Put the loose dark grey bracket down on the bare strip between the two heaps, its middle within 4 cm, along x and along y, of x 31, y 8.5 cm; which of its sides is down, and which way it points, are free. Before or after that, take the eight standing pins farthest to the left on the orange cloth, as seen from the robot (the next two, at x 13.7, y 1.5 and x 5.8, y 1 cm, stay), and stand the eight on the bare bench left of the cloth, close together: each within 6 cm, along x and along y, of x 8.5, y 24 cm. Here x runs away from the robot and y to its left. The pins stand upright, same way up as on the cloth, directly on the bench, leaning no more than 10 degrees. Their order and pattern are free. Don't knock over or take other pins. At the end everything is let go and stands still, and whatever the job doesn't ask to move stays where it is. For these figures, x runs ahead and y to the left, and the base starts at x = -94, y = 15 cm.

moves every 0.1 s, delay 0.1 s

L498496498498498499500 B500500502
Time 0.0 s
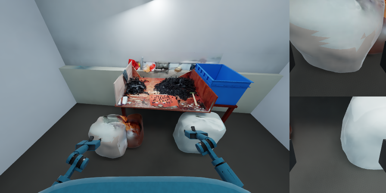C536 R600699388499567574600501501072e609658257 L391708371496566575600502503072e390661239 E500536

R503498501 L500491497497497498500
R503498501 L496483494495495497500
R502499501 L492477491493492496500
R503499501 L491472491492491496500
R502499501 L491471491491490495500
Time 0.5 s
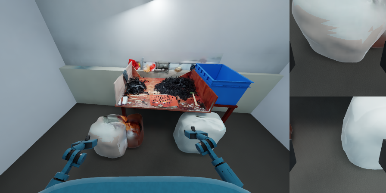C536 R600699388499567574600501501072e608658257 L386702366491575566599499514072e391661242 E500536

L490470491491490495500
L490470491491490495500
L490470490491490495500
L490470491491490496500
L489470492492490496500
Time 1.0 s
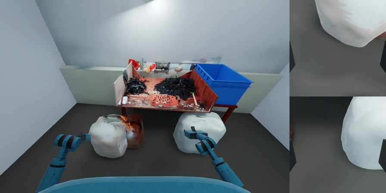C536 R600699388499567574600501501072e608658257 L379688358486587547594496535072e393659257 E500536

L489471492492490495500e511488539
L489471491491490495500e511486541
L490471491491490495500
L489470491491489495500
L489471491491489495500
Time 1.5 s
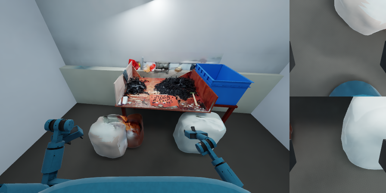C536 R600699388499567574600501501072e608658257 L371673350487596524582497557072e396651279 E500536

L489472492492491496500
L489473492492491496500
L493480496494494497500e505483526
L496487499497497498500e508488517
L501494500
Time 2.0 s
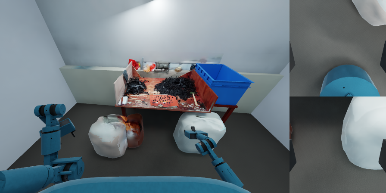C536 R600699388499567574600501501072e608658257 L366662345490599509573501568072e394643293 E500536

L502497502
L502499502
L502499502
L503499502
L502499501
hold
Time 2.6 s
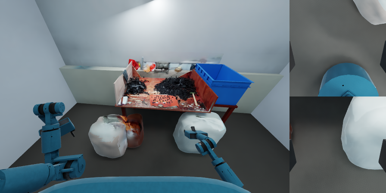C536 R600699388499567574600501501072e609658257 L366662345491599509573500568072e395642295 E500536

B504499495
B509498489
B513496484
B516495482
B517495480
B518495479
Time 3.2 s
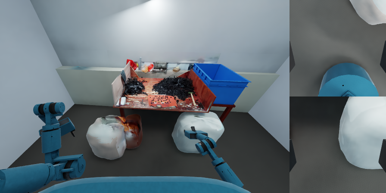C536 R600697385500567574600501500072e607656254 L365659344491599509574500568072e394639292 E500536

B518495479
B518495479
B517495479
B517495479
B517495479
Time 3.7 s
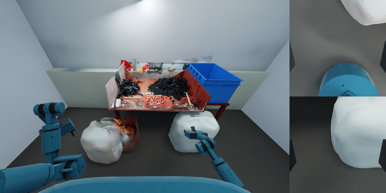C536 R599696387500567574600501499072e605655256 L364658349491599510574500567072e392639297 E500536

B517494478
B518494478
B518494478
B518495479
B517495479
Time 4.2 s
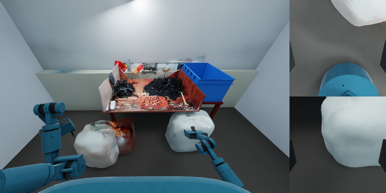C536 R608698389500567574600501499072e615657258 L374660349491599510574500567072e402640297 E500536

B517495479
B517495479
B517495479
B518495479
B518495479
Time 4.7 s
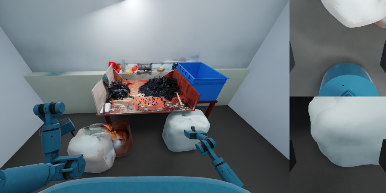C536 R602698384500567574600501499072e609657253 L368661345491599510574500567072e396641293 E500536

B518495478
B518495478
B517495479
B517495479
B517495479
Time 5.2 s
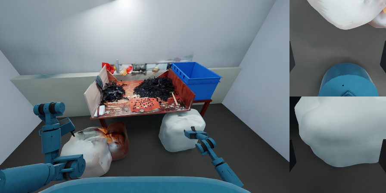C536 R599696386501567574600501498072e605655255 L364659349491599510575500567072e393639297 E500536

B517495479
B518495478
B518495478
B518495478
B518495479
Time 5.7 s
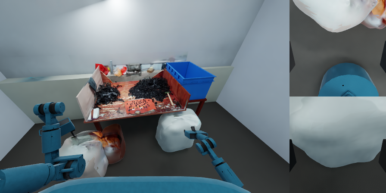C536 R605699385500567574600501499072e612658254 L371661345491599510574500567072e400642294 E500536

B518495479
B518495479
B517495479
B517494479
B517495479
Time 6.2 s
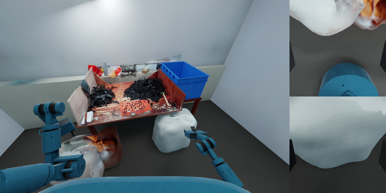C536 R601697386500567574600501499072e608656255 L366659347491599510574500567072e395639295 E500536

B518495478
B518495478
B518495479
B518495479
B518495479
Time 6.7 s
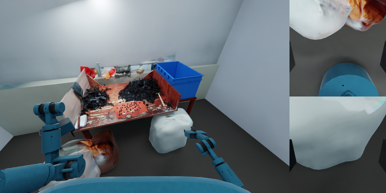C536 R599693385500567574600501499072e606652254 L365656345491599510574500567072e394636294 E500536

B518495479
B517495478
B517495478
B517495478
B518495479
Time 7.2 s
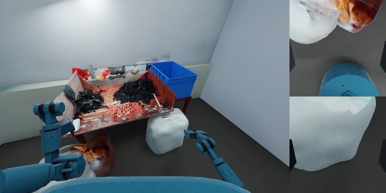C535 R604694386499567574600501501072e613653255 L370656341491599509573500569072e400636290 E500536

B518495479
B518495479
B518495479
B518495479
B518495478
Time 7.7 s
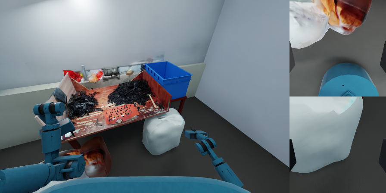C535 R602698383500567574600501500072e609657252 L367660342491599509574500568072e396640291 E500536

B518495479
B517495479
B517495479
B517495479
B518496478
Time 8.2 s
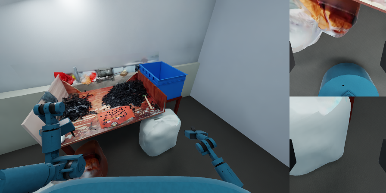C536 R596698388500567574600501500072e604657257 L362660347491599509574500568072e391640295 E500536

B518496478
B518496478
B518495479
B518495479
B518495479
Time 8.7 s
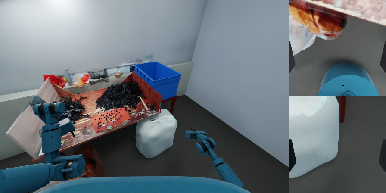C536 R601697385500567574600501499072e608656254 L367659344491599510574500567072e395639293 E500536

B518495479
B518497484
B518498490
B519500494
B519500497
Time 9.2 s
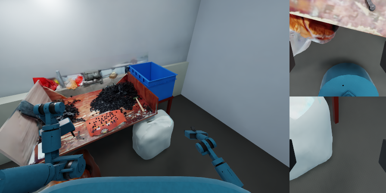C536 R602699385501567574600501499072e608658254 L367661347491599510574500567072e395641295 E500536

B519501499
B520501500
B519501499
B520501499
B519501500
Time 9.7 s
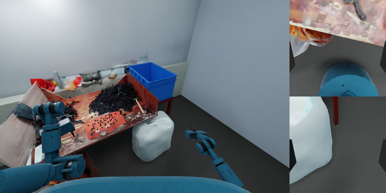C535 R602698389500567574600501500072e610657258 L368660348491599509574500568072e397640297 E500536

B519501500
B519501500
B520501500
B520501500
B520501500
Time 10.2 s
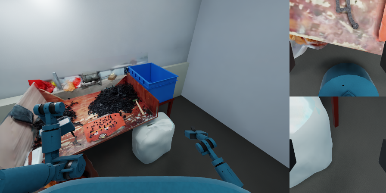C536 R602699388499567574600501500072e610658257 L368661345491599509573500568072e397642294 E500536

B520501500
B519501500
B519501500
B519501500
B519501500
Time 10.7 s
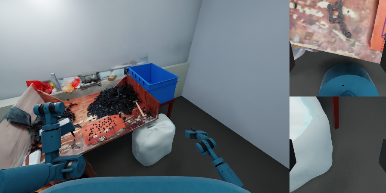C535 R601694389499567574600501501072e610653258 L367657345491599509573500569072e397637294 E500536

B519501500
B519501500
B520500500
B520500500
B520500500
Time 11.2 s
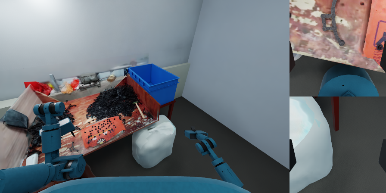C536 R603695390499567574600501501072e612654259 L369657347491599509573500568072e399638296 E500536

B520501500
B519501500
B519501500
B519501500
B519501500
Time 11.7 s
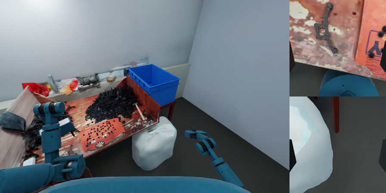C536 R602699392498567574600501502072e612658261 L369661346491599509572500569072e399642295 E500536

B519501500
B519501500
B514501500
B510500500
B505500500
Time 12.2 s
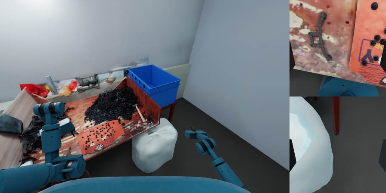C536 R607698391499567574600501501072e616657260 L373660348491599509573500568072e402640296 E500536

hold
hold
hold
L500507496499497500460
L500515492499494499460
L501530483497488496461
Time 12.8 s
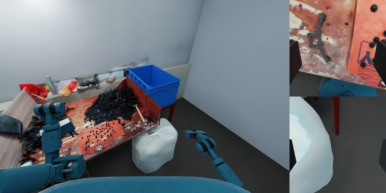C536 R600698386500567574600501500072e607657255 L365662344491599509572500570053e396642292 E500536

L502541477496483495477
L503545474496482495491
L504546473495483494500
L503534480496488495500
L502522487498492497500
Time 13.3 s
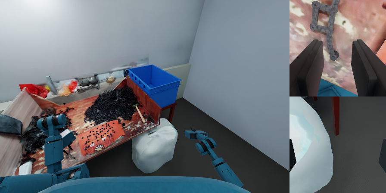C536 R600698386499567574600501500072e607657255 L366683332498600501548500588023e402648281 E500536

L501510494499496499500
L500503498
hold
hold
hold
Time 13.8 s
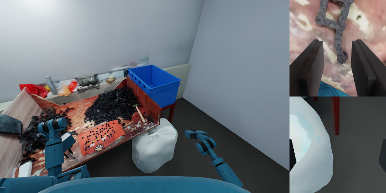C536 R600698386500567574600501500072e607657255 L367687330499600499544501590022e404650278 E500536

L501506500
L502512499
L501516499
L501517499
L500513499
L500509499
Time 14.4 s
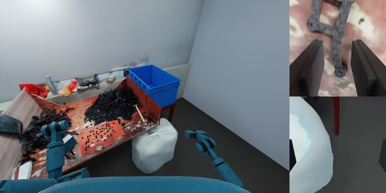C536 R600698386500567574600501500072e607657255 L367693330499600500544501590022e405651276 E500536

L500504500
L500501499e495502496
L500500500e495502496
hold
hold
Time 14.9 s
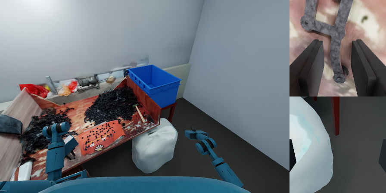C536 R600698386500567574600501500072e607657255 L367695330500600499544501590022e404652274 E500536

hold
L500500500500500500477
L500500500500500500477
L500500500500500500489
L500500500500500500489
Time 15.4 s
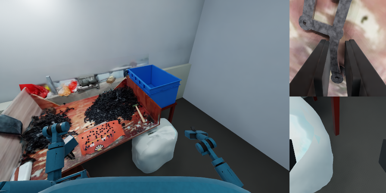C536 R600698386500567574600501500072e607657255 L367695330500600499544501590011e404651275 E500536

L500500500500500500489
L500492500
L500484500
L498470510
L496458519501502500490
L491465538501505500490
L487478552501507501490
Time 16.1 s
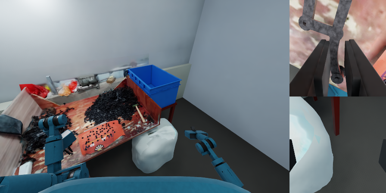C536 R600698386499567574600501500072e607657255 L366681338500600499546501589011e399645286 E500536

L485487559500507501490
L485493562500508500490
L485497563500508500490
L484500562500507500490
L485506559500507500490
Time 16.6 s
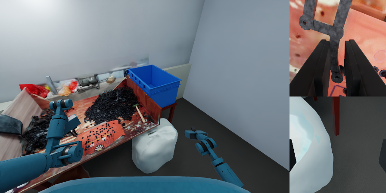C536 R600698386499567574600501500072e607657255 L359679367500600499557501582011e388630304 E500536

L485510556500507500490
L489513539500505500490
L492513524500503501490
L497520511
L498523503
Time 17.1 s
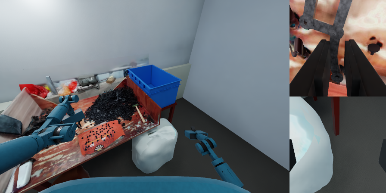C536 R600698386499567574600501500072e607657255 L354686389500600500565500576011e379609318 E500536

L500521499
L500516499
L500511500
L500506499
L500502500
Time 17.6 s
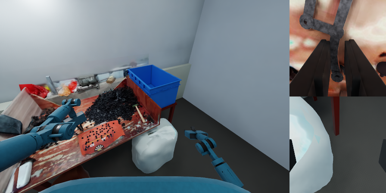C536 R600698386499567574600501500072e607657255 L354695389500600500565500576011e378606319 E500536

Le498496502
hold
hold
hold
L500500499500500500514
hold
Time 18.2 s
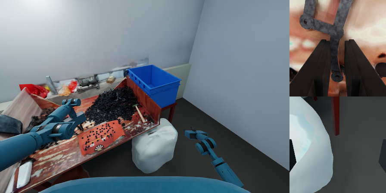C536 R600698386499567574600501500072e607657255 L354695389500600500565500576015e378606319 E500536

L500493500500500500496e499499500
L500485500500500500490e500500500
L500479501
L500475500
L504476494
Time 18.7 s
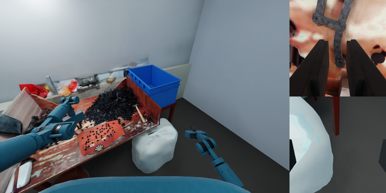C536 R600698386499567574600501500072e607657255 L353688389500600500565500576014e379609318 E500536

L508480488
L519490474
L526496462
L529505457
L529508458
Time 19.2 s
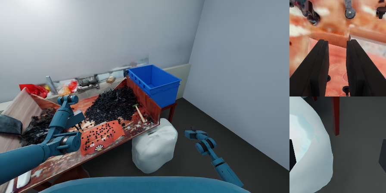C536 R600698386499567574600501500072e607657255 L363681374499600500565500576014e388624309 E500536

L522511469
L514513479
L506507489e501509491
L502502496e497502497
hold
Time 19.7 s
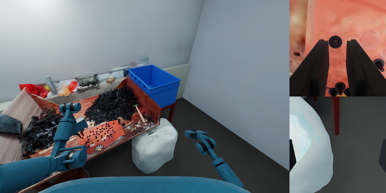C536 R600698386499567574600501500072e607657255 L370685365499600500565501576014e395635300 E500536

hold
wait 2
L498503499
L497507498
L499509499
L500510499
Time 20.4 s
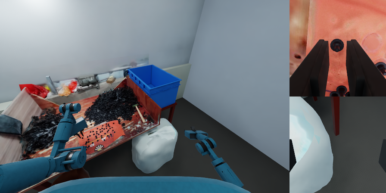C536 R600698386499567574600501500072e607657255 L369687365499600500565500576014e394636299 E500536

L500507499
L500505499
L500502500
hold
hold
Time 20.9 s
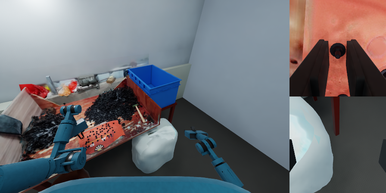C536 R600698386499567574600501500072e607657255 L369689365499600500565501576014e394636298 E500536

hold
L499500500499500499486
L500500500499500499485
hold
hold
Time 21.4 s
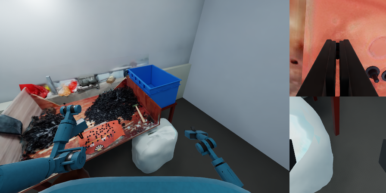C536 R600698386499567574600501500072e607657255 L369690365500600499565501576003e394636299 E500536

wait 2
L500494500
L500488500
L493486494
L487487488
L474491475
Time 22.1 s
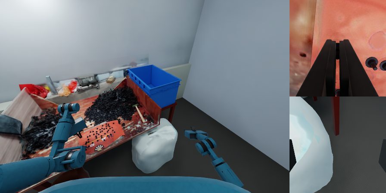C536 R600698386500567574600501500072e607657255 L368685363500600499565501576003e393636298 E500536

L464495464
L458500458
L455503456
L456508457
L459512459
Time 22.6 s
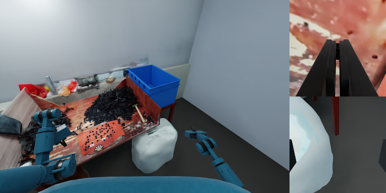C536 R600698386499567574600501500072e607657255 L348684343500600499565500576003e383642288 E500536

L470514470
L481516480
L491516490
L497516497
L500511499
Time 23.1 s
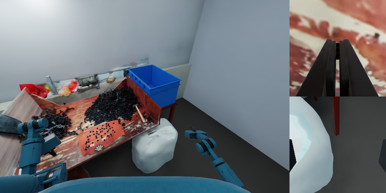C536 R600698386500567574600501500072e607657255 L337691332500600499565500576003e376646278 E500536

L501507499
L500504500
hold
hold
hold
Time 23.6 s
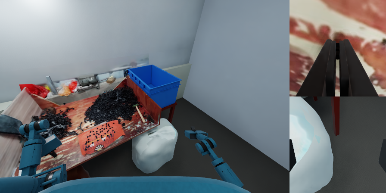C536 R600698386500567574600501500072e607657255 L336694332500600499565501576003e376647277 E500536

L501500500500500500514
L500499500500500500512
L500493500500500500506
L500487500
L508482502
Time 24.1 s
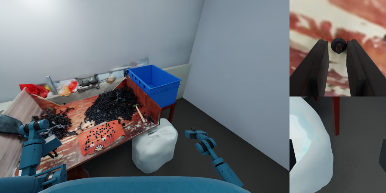C536 R600698386500567574600501500072e607657255 L337693331500600498565501576015e377647277 E500536

L515478504
L531483507
L544489509
L551495510
L554497510
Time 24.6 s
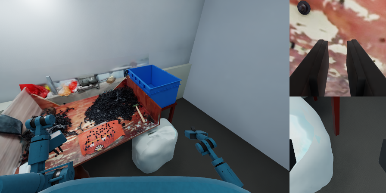C536 R600698386500567574600501500072e607657255 L351685334500600499565501576015e385647281 E500536

L556499510
L556501510
L553502509
L550503508
L536503506
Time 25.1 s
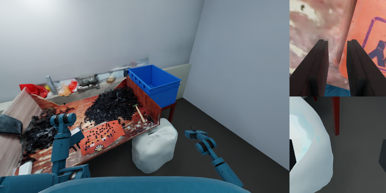C536 R600698386500567574600501500072e607657255 L379685340500600499565501576015e404648283 E500536

L524504504
L511502501e499502496
L504500500e493502497
hold
hold
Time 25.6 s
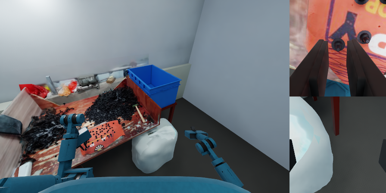C536 R600698386500567574600501500072e607657255 L388686341500600499565501576015e409648282 E500536

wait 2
L500505500
L500510500
L500510499
L500508499e490504494
L500504500e490503496
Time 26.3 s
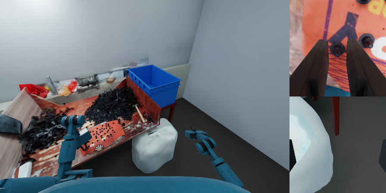C536 R600698386500567574600501500072e607657255 L388689341500600499565501576015e409649280 E500536

hold
hold
hold
L500500500500501500485
L500500500500501500485
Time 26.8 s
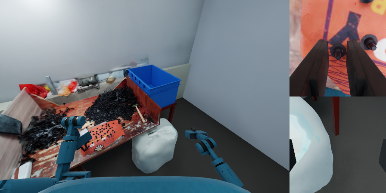C536 R600698386500567574600501500072e607657255 L388690341500600499565501576009e406650279 E500536

hold
hold
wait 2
L500493500
L500488500
L491487498
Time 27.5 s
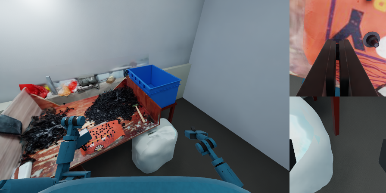C536 R600698386499567574600501500072e607657255 L388689341500600498566501575002e405650280 E500536

L482487495
L462490489e470501497
L447494485e461502493
L438498482
L435502480
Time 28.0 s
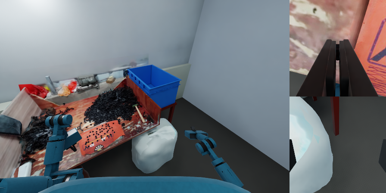C536 R600698386500567574600501500072e607657255 L370683336500600499566501575002e393649279 E500536

L437507481
L440511481
L457514485
L472515490
L488516495
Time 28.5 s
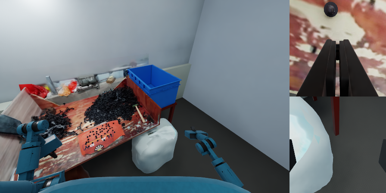C536 R600698386499567574600501500072e607657255 L342688327500600499566500575002e376649272 E500536

L496515498
L500511499
L500507500
L500503500
hold
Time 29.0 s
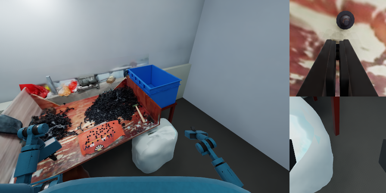C536 R600698386500567574600501500072e607657255 L340694327500600499565501576002e375650269 E500536

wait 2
L500500500501500500514
L500500500501500500512
L501494500500500500506
L500487500
L507481504
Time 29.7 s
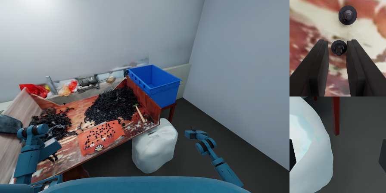C536 R600698386500567574600501500072e607657255 L340693326500600499566501575014e375650270 E500536

L515478507
L530483514
L543489519
L551494522
L553497523
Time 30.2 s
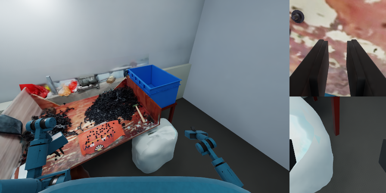C536 R600698386500567574600501500072e607657255 L355685332500600499566501575014e383649277 E500536

L554499523
L554500522
L552501521e537496511
L550502520e534495510
L536503515
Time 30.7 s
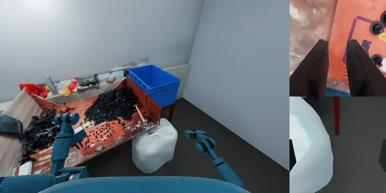C536 R600698386500567574600501500072e607657255 L382685344500600499566501575014e400648283 E500536

L523504509
L510503504
L503501501
hold
hold
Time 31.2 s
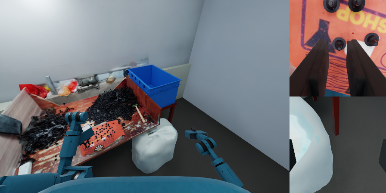C536 R600698386499567574600501500072e607657255 L391686347500600499566501575014e406647285 E500536

L500504501
L500508502
L500508501
L500506500e490503495
L500503499e490503496
L498501499
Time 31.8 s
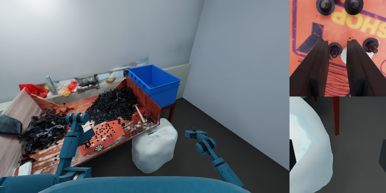C536 R600698386499567574600501500072e607657255 L391689348500600499566501575014e405647284 E500536

hold
hold
hold
L501500500500500500485
L500500500500500500485
hold
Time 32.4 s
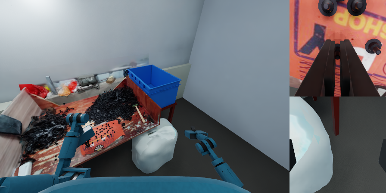C536 R600698386499567574600501500072e607657255 L390689348500600499566501575003e404648284 E500536

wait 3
L500494500
L500488500
L493487496500501500498
L486487493501503500498
L472491485501506500498e473504492
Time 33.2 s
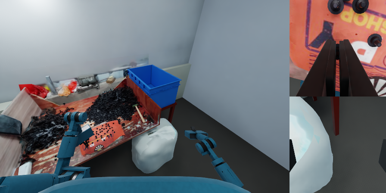C536 R600698386500567574600501500072e607657255 L389685346500600499567501574003e402647284 E500536

L460495478500508500498e464506487
L452498473500509500498
L450499472500509500498
L449501471500509501498
L450503471500510501498
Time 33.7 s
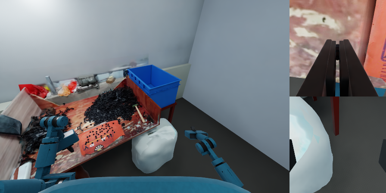C536 R600698386499567574600501500072e607657255 L367683334501600500578499562003e385650276 E500536

L452508472500509501498
L454511473500508500498e474501474
L467514480499506500498e485502480
L479516487499503500498
L490516493
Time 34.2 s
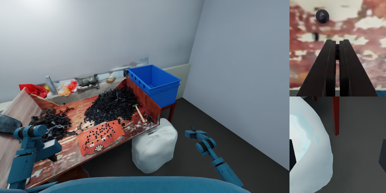C536 R600698386499567574600501500072e607657255 L346688322500600500587500550003e371651264 E500536

L497515497
L500511499
L500508499
L500504500
Le505501502
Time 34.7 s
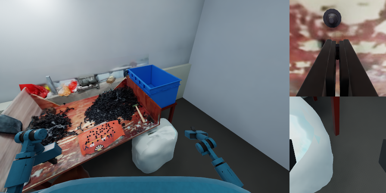C536 R600698386499567574600501500072e607657255 L344694321501600500587499549003e370652260 E500536

Le505501502
hold
hold
hold
L500500500500500500514
L500499499500500500512
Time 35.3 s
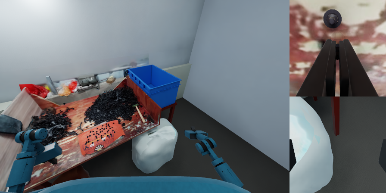C536 R600698386500567574600501500072e607657255 L344694321500600500587500549005e371652261 E500536

L500493500500500500506
L500487500
L507481506501502501500
L514478512501504501500
L530483525500508500500e517496527
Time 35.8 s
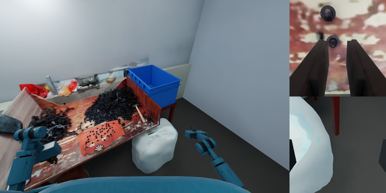C536 R600698386499567574600501500072e607657255 L346688322500600500588500547014e372651264 E500536

L543489535500511500500e524495532
L551494540501513499500
L552497541500513500500
L550500540500513500500
L549502538500513500500
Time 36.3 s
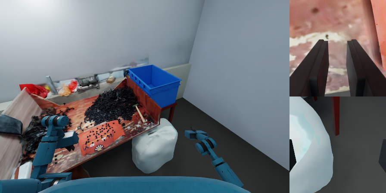C536 R600698386500567574600501500072e607657255 L369685340500600499596500527014e382648279 E500536

L535502527500509500500
L523502517500505500500
L510502508
L503500502
hold
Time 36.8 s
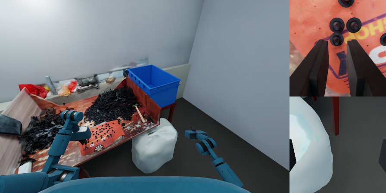C536 R600698386499567574600501500072e607657255 L383686351500600499599500516014e388645286 E500536

hold
L500504500
L499508499
L500508499
L500507499
L500504499
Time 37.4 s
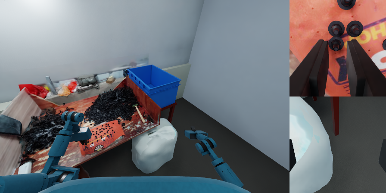C536 R600698386499567574600501500072e607657255 L383689351500600500599500516014e388646285 E500536

hold
hold
hold
L500500500500500500485
L500500500500500500485
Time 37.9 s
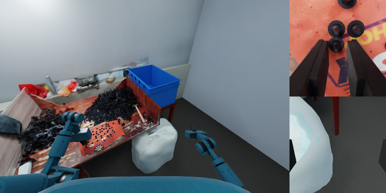C536 R600698386499567574600501500072e607657255 L383689351500600500599500516009e388646285 E500536

hold
hold
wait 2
L500494500
L500488500
L492487498
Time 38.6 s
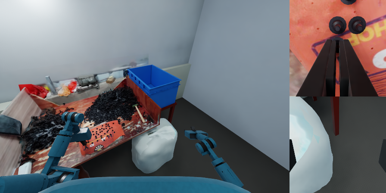C536 R600698386499567574600501500072e607657255 L383688350500600499599500516002e387646284 E500536

L484487495
L468490488
L455494482
L447499479
L445502478
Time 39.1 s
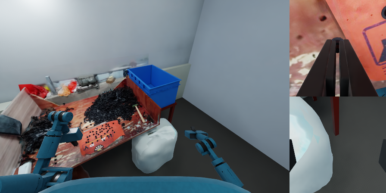C536 R600698386499567574600501500072e607657255 L368683345500600499599500516002e379645282 E500536

L447507478
L449511479
L463514484
L476516489
L489516495
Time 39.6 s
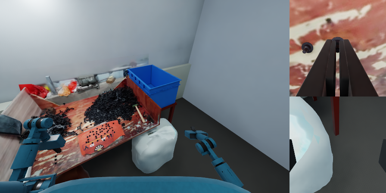C536 R599698386499567574600501500072e607657255 L343689335500600500599500516003e365645272 E500536

L497515498
L500511499
L500508499
L500504500
hold
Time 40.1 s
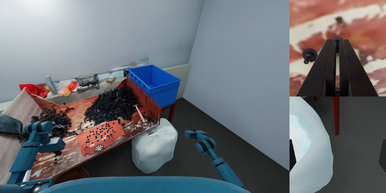C536 R600698386499567574600501500072e607657255 L342694334500600500599500516003e364646269 E500536

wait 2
L500500500500501500514
L500499500501501500512
L500493500501500500506
L500487500
L508482505
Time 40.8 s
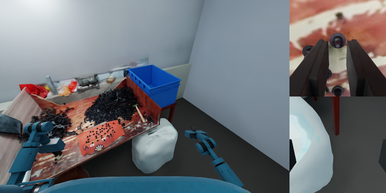C536 R600698386499567574600501500072e607657255 L342693334500600500599500516014e365646270 E500536

L516478511
L532483523
L545489531
L553493536
L556497537
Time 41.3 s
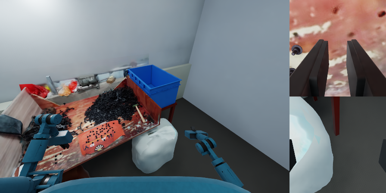C536 R600698386499567574600501500072e607657255 L357685344500600500599500516014e372644280 E500536

L554500536
L552501534
L538502524
L524503516
L511502507
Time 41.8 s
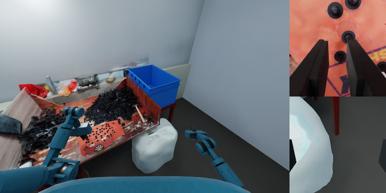C536 R600698386500567574600501500072e607657255 L381686360500600500599500516014e386641292 E500536

L503499502
hold
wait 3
L500504500
L501509501
L501509500
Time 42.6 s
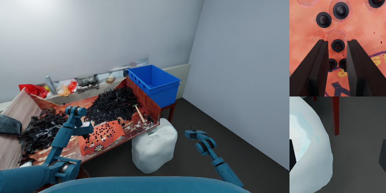C536 R600698386499567574600501500072e607657255 L383687362500600501599500516014e388640293 E500536

L500507500
L500504500
hold
hold
hold
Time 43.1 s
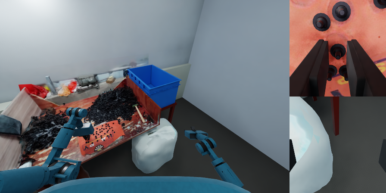C536 R600698386499567574600501500072e607657255 L383689362500600500599500516014e388641292 E500536

L500500500500500500485
L500500500500500500485
hold
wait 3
L500494500
L500488500
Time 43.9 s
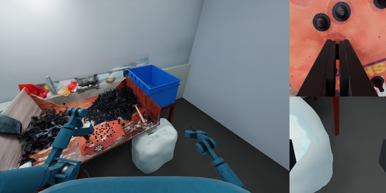C536 R600698386499567574600501500072e607657255 L383689361500600500599500516002e388641292 E500536

L493487495500496500498
L485487489500491500498
L471491476500482500498
L459495466500474500498
L452500460500470499498
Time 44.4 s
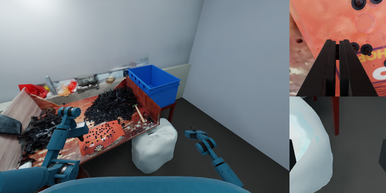C536 R600698386499567574600501500072e607657255 L374683354500600500594500535003e386642290 E500536

L450503458500469499498
L452508459499470500498
L454511461499471500498
L467514471500479500498
L479516482500487500498
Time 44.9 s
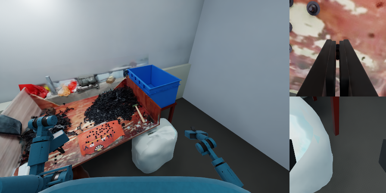C536 R600698386499567574600501500072e607657255 L348687332500600500559500580003e382648278 E500536

L490516491500494500498
L498516497
L500512499
L500508499
L500503500
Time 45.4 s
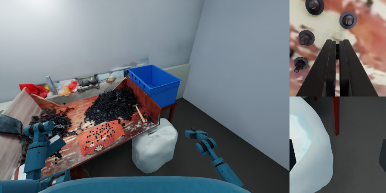C536 R600698386499567574600501500072e607657255 L346693330500600500555500583003e382650274 E500536

hold
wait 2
L500500500500500500514
L500500500500500500512
L500493500500500500506
L500487500
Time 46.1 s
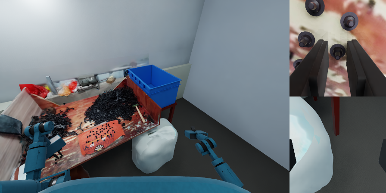C536 R600698386499567574600501500072e607657255 L346694330500600500555500583015e382650274 E500536

L507482505500496500500
L514478510500491500500
L528483521500482500500
L539489530500475500500
L547494534501472500500
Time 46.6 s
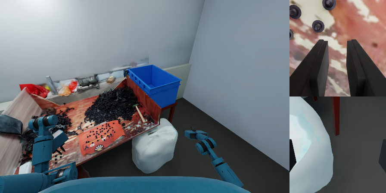C536 R600698386500567574600501500072e607657255 L354685336500600499536501593014e390646282 E500536

L550497536501470500500
L549500534500471499500
L547502532500473499500
L534503523500481499500
L522503515500488499500e507496504
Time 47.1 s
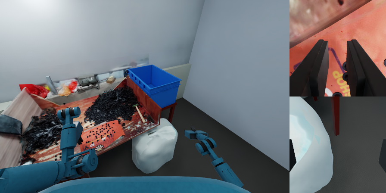C536 R600698386500567574600501500072e607657255 L378686353500600499484501599014e412639294 E500536

L509501507500494500500e497501499
hold
hold
hold
L499505499
L498510498
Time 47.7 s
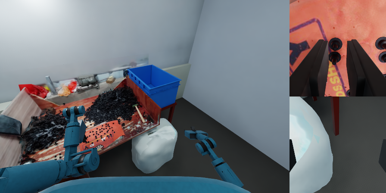C536 R600698386499567574600501500072e607657255 L381687356501600499476501597014e413638295 E500536

L499510498
L500508499e489507493
L500504500e489506495
L498501499
hold
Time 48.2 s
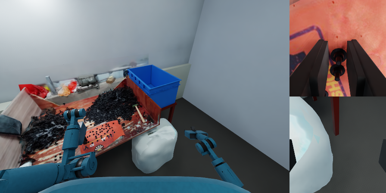C536 R600698386499567574600501500072e607657255 L381690355501600499476501597014e411641293 E500536

hold
L500500500500500500485
L500500500500500500485
hold
hold
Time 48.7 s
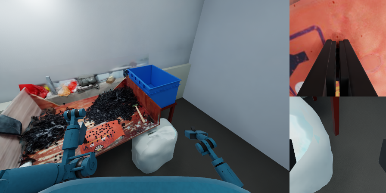C536 R600698386499567574600501500072e607657255 L381690355501600499476501597002e410641293 E500536

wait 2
L500494500
L500488500
L493486495
L487487489e485505495
L475491477e476512487
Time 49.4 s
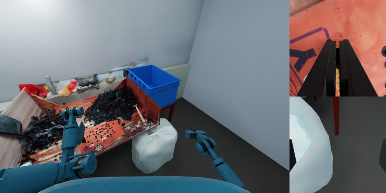C536 R600698386500567574600501500072e607657255 L380686353501600499476501597002e409641293 E500536

L463495466
L458500461
L456503459
L457508459
L459511461
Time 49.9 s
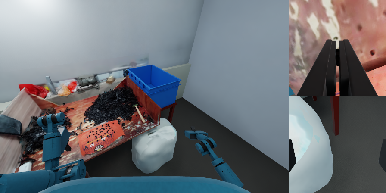C536 R600698386499567574600501500072e607657255 L360684335501600499476501597002e396647284 E500536

L471514472
L481516482
L491516491
L497516497
L500512499
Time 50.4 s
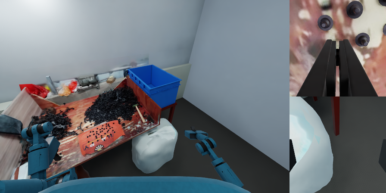C536 R600698386500567574600501500072e607657255 L349692325500600499475501597002e390651274 E500536

L501507499e507501499
L500503499e506500501
hold
hold
hold
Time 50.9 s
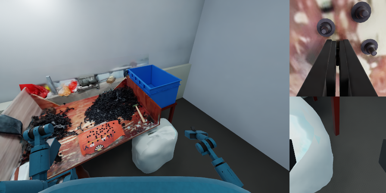C536 R600698386500567574600501500072e607657255 L349695324500600499476501597002e391651273 E500536

L501500501500501500514
L500500500500500500512
L500493500500500500506
L500487500
L507481507
L514478513
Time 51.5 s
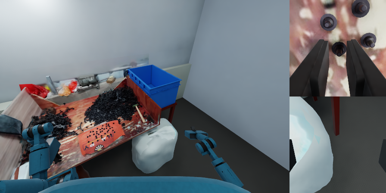C536 R600698386499567574600501500072e607657255 L349691324501600499476502597014e392650275 E500536

L528483526
L541489536
L549494541e535487524
L551497543
L550500542
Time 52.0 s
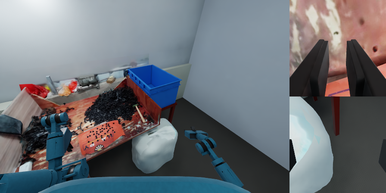C536 R600698386500567574600501500072e607657255 L367685340500600499476501597014e402645286 E500536

L547502539
L534503528
L522503518e500498504
L510502508e494502499
L501501501
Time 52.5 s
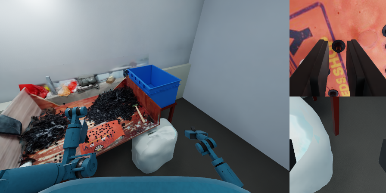C536 R600698386500567574600501500072e607657255 L386686356501600499476501597014e411640293 E500536

hold
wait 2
L501504500
L501508501
L500509500
L500508500e490506494
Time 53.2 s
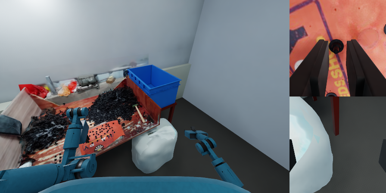C536 R600698386499567574600501500072e607657255 L386688356500600499476501597014e410641292 E500536

L500504500e490505495
L498501499
hold
hold
hold
L500500500501500500486
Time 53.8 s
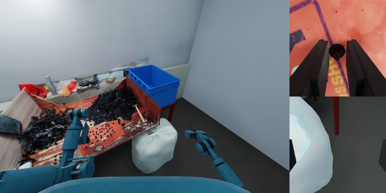C536 R600698386499567574600501500072e607657255 L386690356500600499476501597014e407642291 E500536

L500500500501500500486
hold
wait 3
L500494500
L500488500
L493486497
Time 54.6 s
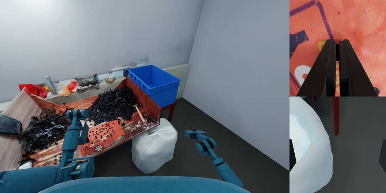C536 R600698386499567574600501500072e607657255 L386688356501600499476501597002e406643291 E500536

L486487493
L471491485e474505494
L460494479e467508490
L452499475
L450502474
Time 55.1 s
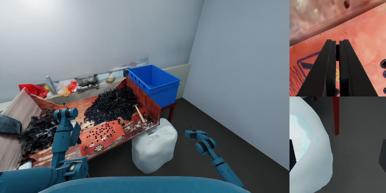C536 R600698386499567574600501500072e607657255 L372683349501600500477500597002e397644289 E500536

L451507474
L454511476
L467514482
L478516488
L490516494
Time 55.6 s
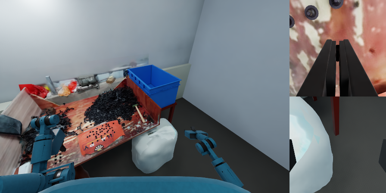C536 R600698386499567574600501500072e607657255 L351688338500600500476500597002e384647281 E500536

L497515497
L500511499
L501507500
L500503500
hold
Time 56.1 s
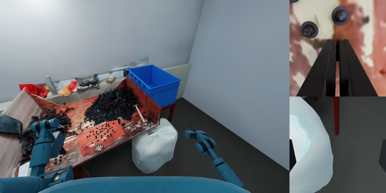C536 R600698386499567574600501500072e607657255 L349694337500600500476500597002e383648278 E500536

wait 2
L501500500500500501514
L500500500500500501512
L500494500500500500506
L500487500
L506481506
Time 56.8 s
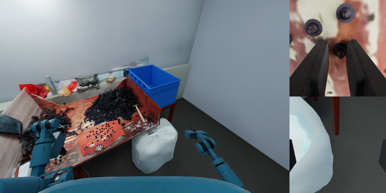C536 R600698386499567574600501500072e607657255 L350693336500600499476501597014e384648278 E500536

L511478512
L522483525
L531489535
L537494540
L539497541
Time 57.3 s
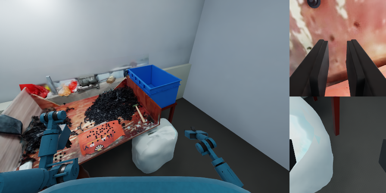C536 R600698386499567574600501500072e607657255 L360685347500600500476500597014e388643288 E500536

L538500539
L536501538
L526502527
L517503517
L508502508
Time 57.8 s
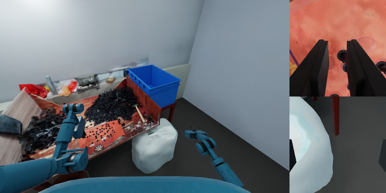C536 R600698386500567574600501500072e607657255 L376686365500600500476500597014e397637299 E500536

L502500502
hold
hold
L501504501
L502508502
L501508501
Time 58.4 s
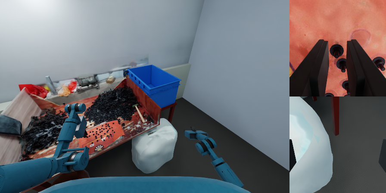C536 R600698386499567574600501500072e607657255 L377687367500600500476500597014e398636299 E500536

L500507500
L500504499
hold
hold
hold
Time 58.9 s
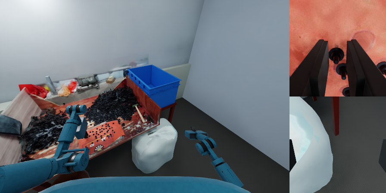C536 R600698386499567574600501500072e607657255 L378690367500600500476500597014e398637299 E500536

hold
L500500500500499500485
L500499500500499500485
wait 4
L500494500
L500488500
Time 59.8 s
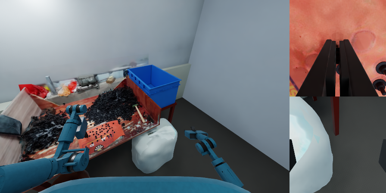C536 R600698386499567574600501500072e607657255 L378690367500600499475500597003e398637298 E500536

L495487494
L490487487
L480491472
L471495460
L466500453
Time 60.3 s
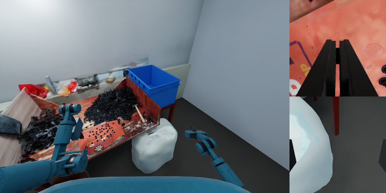C536 R600698386499567574600501500072e607657255 L372683358500600500476500597003e396639295 E500536

L465503452
L466508453
L467512454
L476515466
L485516479
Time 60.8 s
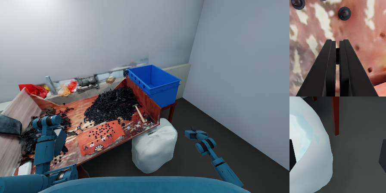C536 R600698386499567574600501500072e607657255 L355687334500600500475500597003e388648280 E500536

L493516490
L498516496
L500511499
L500507499
L500503500
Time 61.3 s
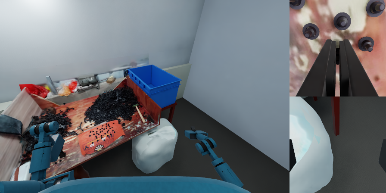C536 R600698386499567574600501500072e607657255 L352693331499600500475500597003e386651273 E500536

hold
hold
hold
L500500500499500500514
L500500500499500500512
L500493500500500500506
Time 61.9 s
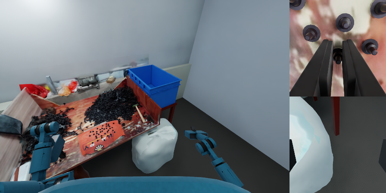C536 R600698386499567574600501500072e607657255 L352694330499600499475501597011e386651273 E500536

L500486500
L498484500
L497484500
L493472500
L490461500
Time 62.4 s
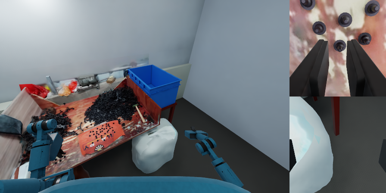C536 R600698386499567574600501500072e607657255 L352687330500600499475501597014e385649277 E500536

L489457501
L489457501e492482527
L491468501e496485522
L495479502
L498490501
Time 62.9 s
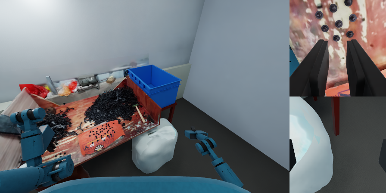C536 R600698386500567574600501500072e607657255 L347668330500600499476501597014e381642287 E500536

L499497501
hold
hold
hold
hold
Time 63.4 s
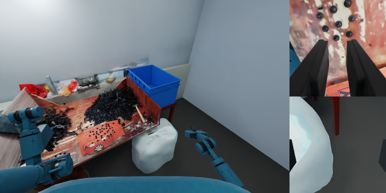C536 R600698386499567574600501500072e607657255 L347666330500600499476501597014e380641288 E500536

hold
hold
hold
hold
hold
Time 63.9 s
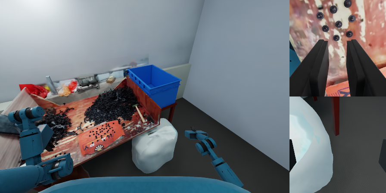C536 R600698386499567574600501500072e607657255 L347666330500600499476501597014e380641288 E500536

hold
hold
hold
hold
hold
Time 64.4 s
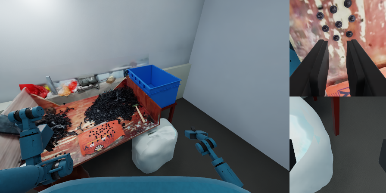C536 R600698386499567574600501500072e607657255 L347666330500600499476501597014e380641288 E500536

done
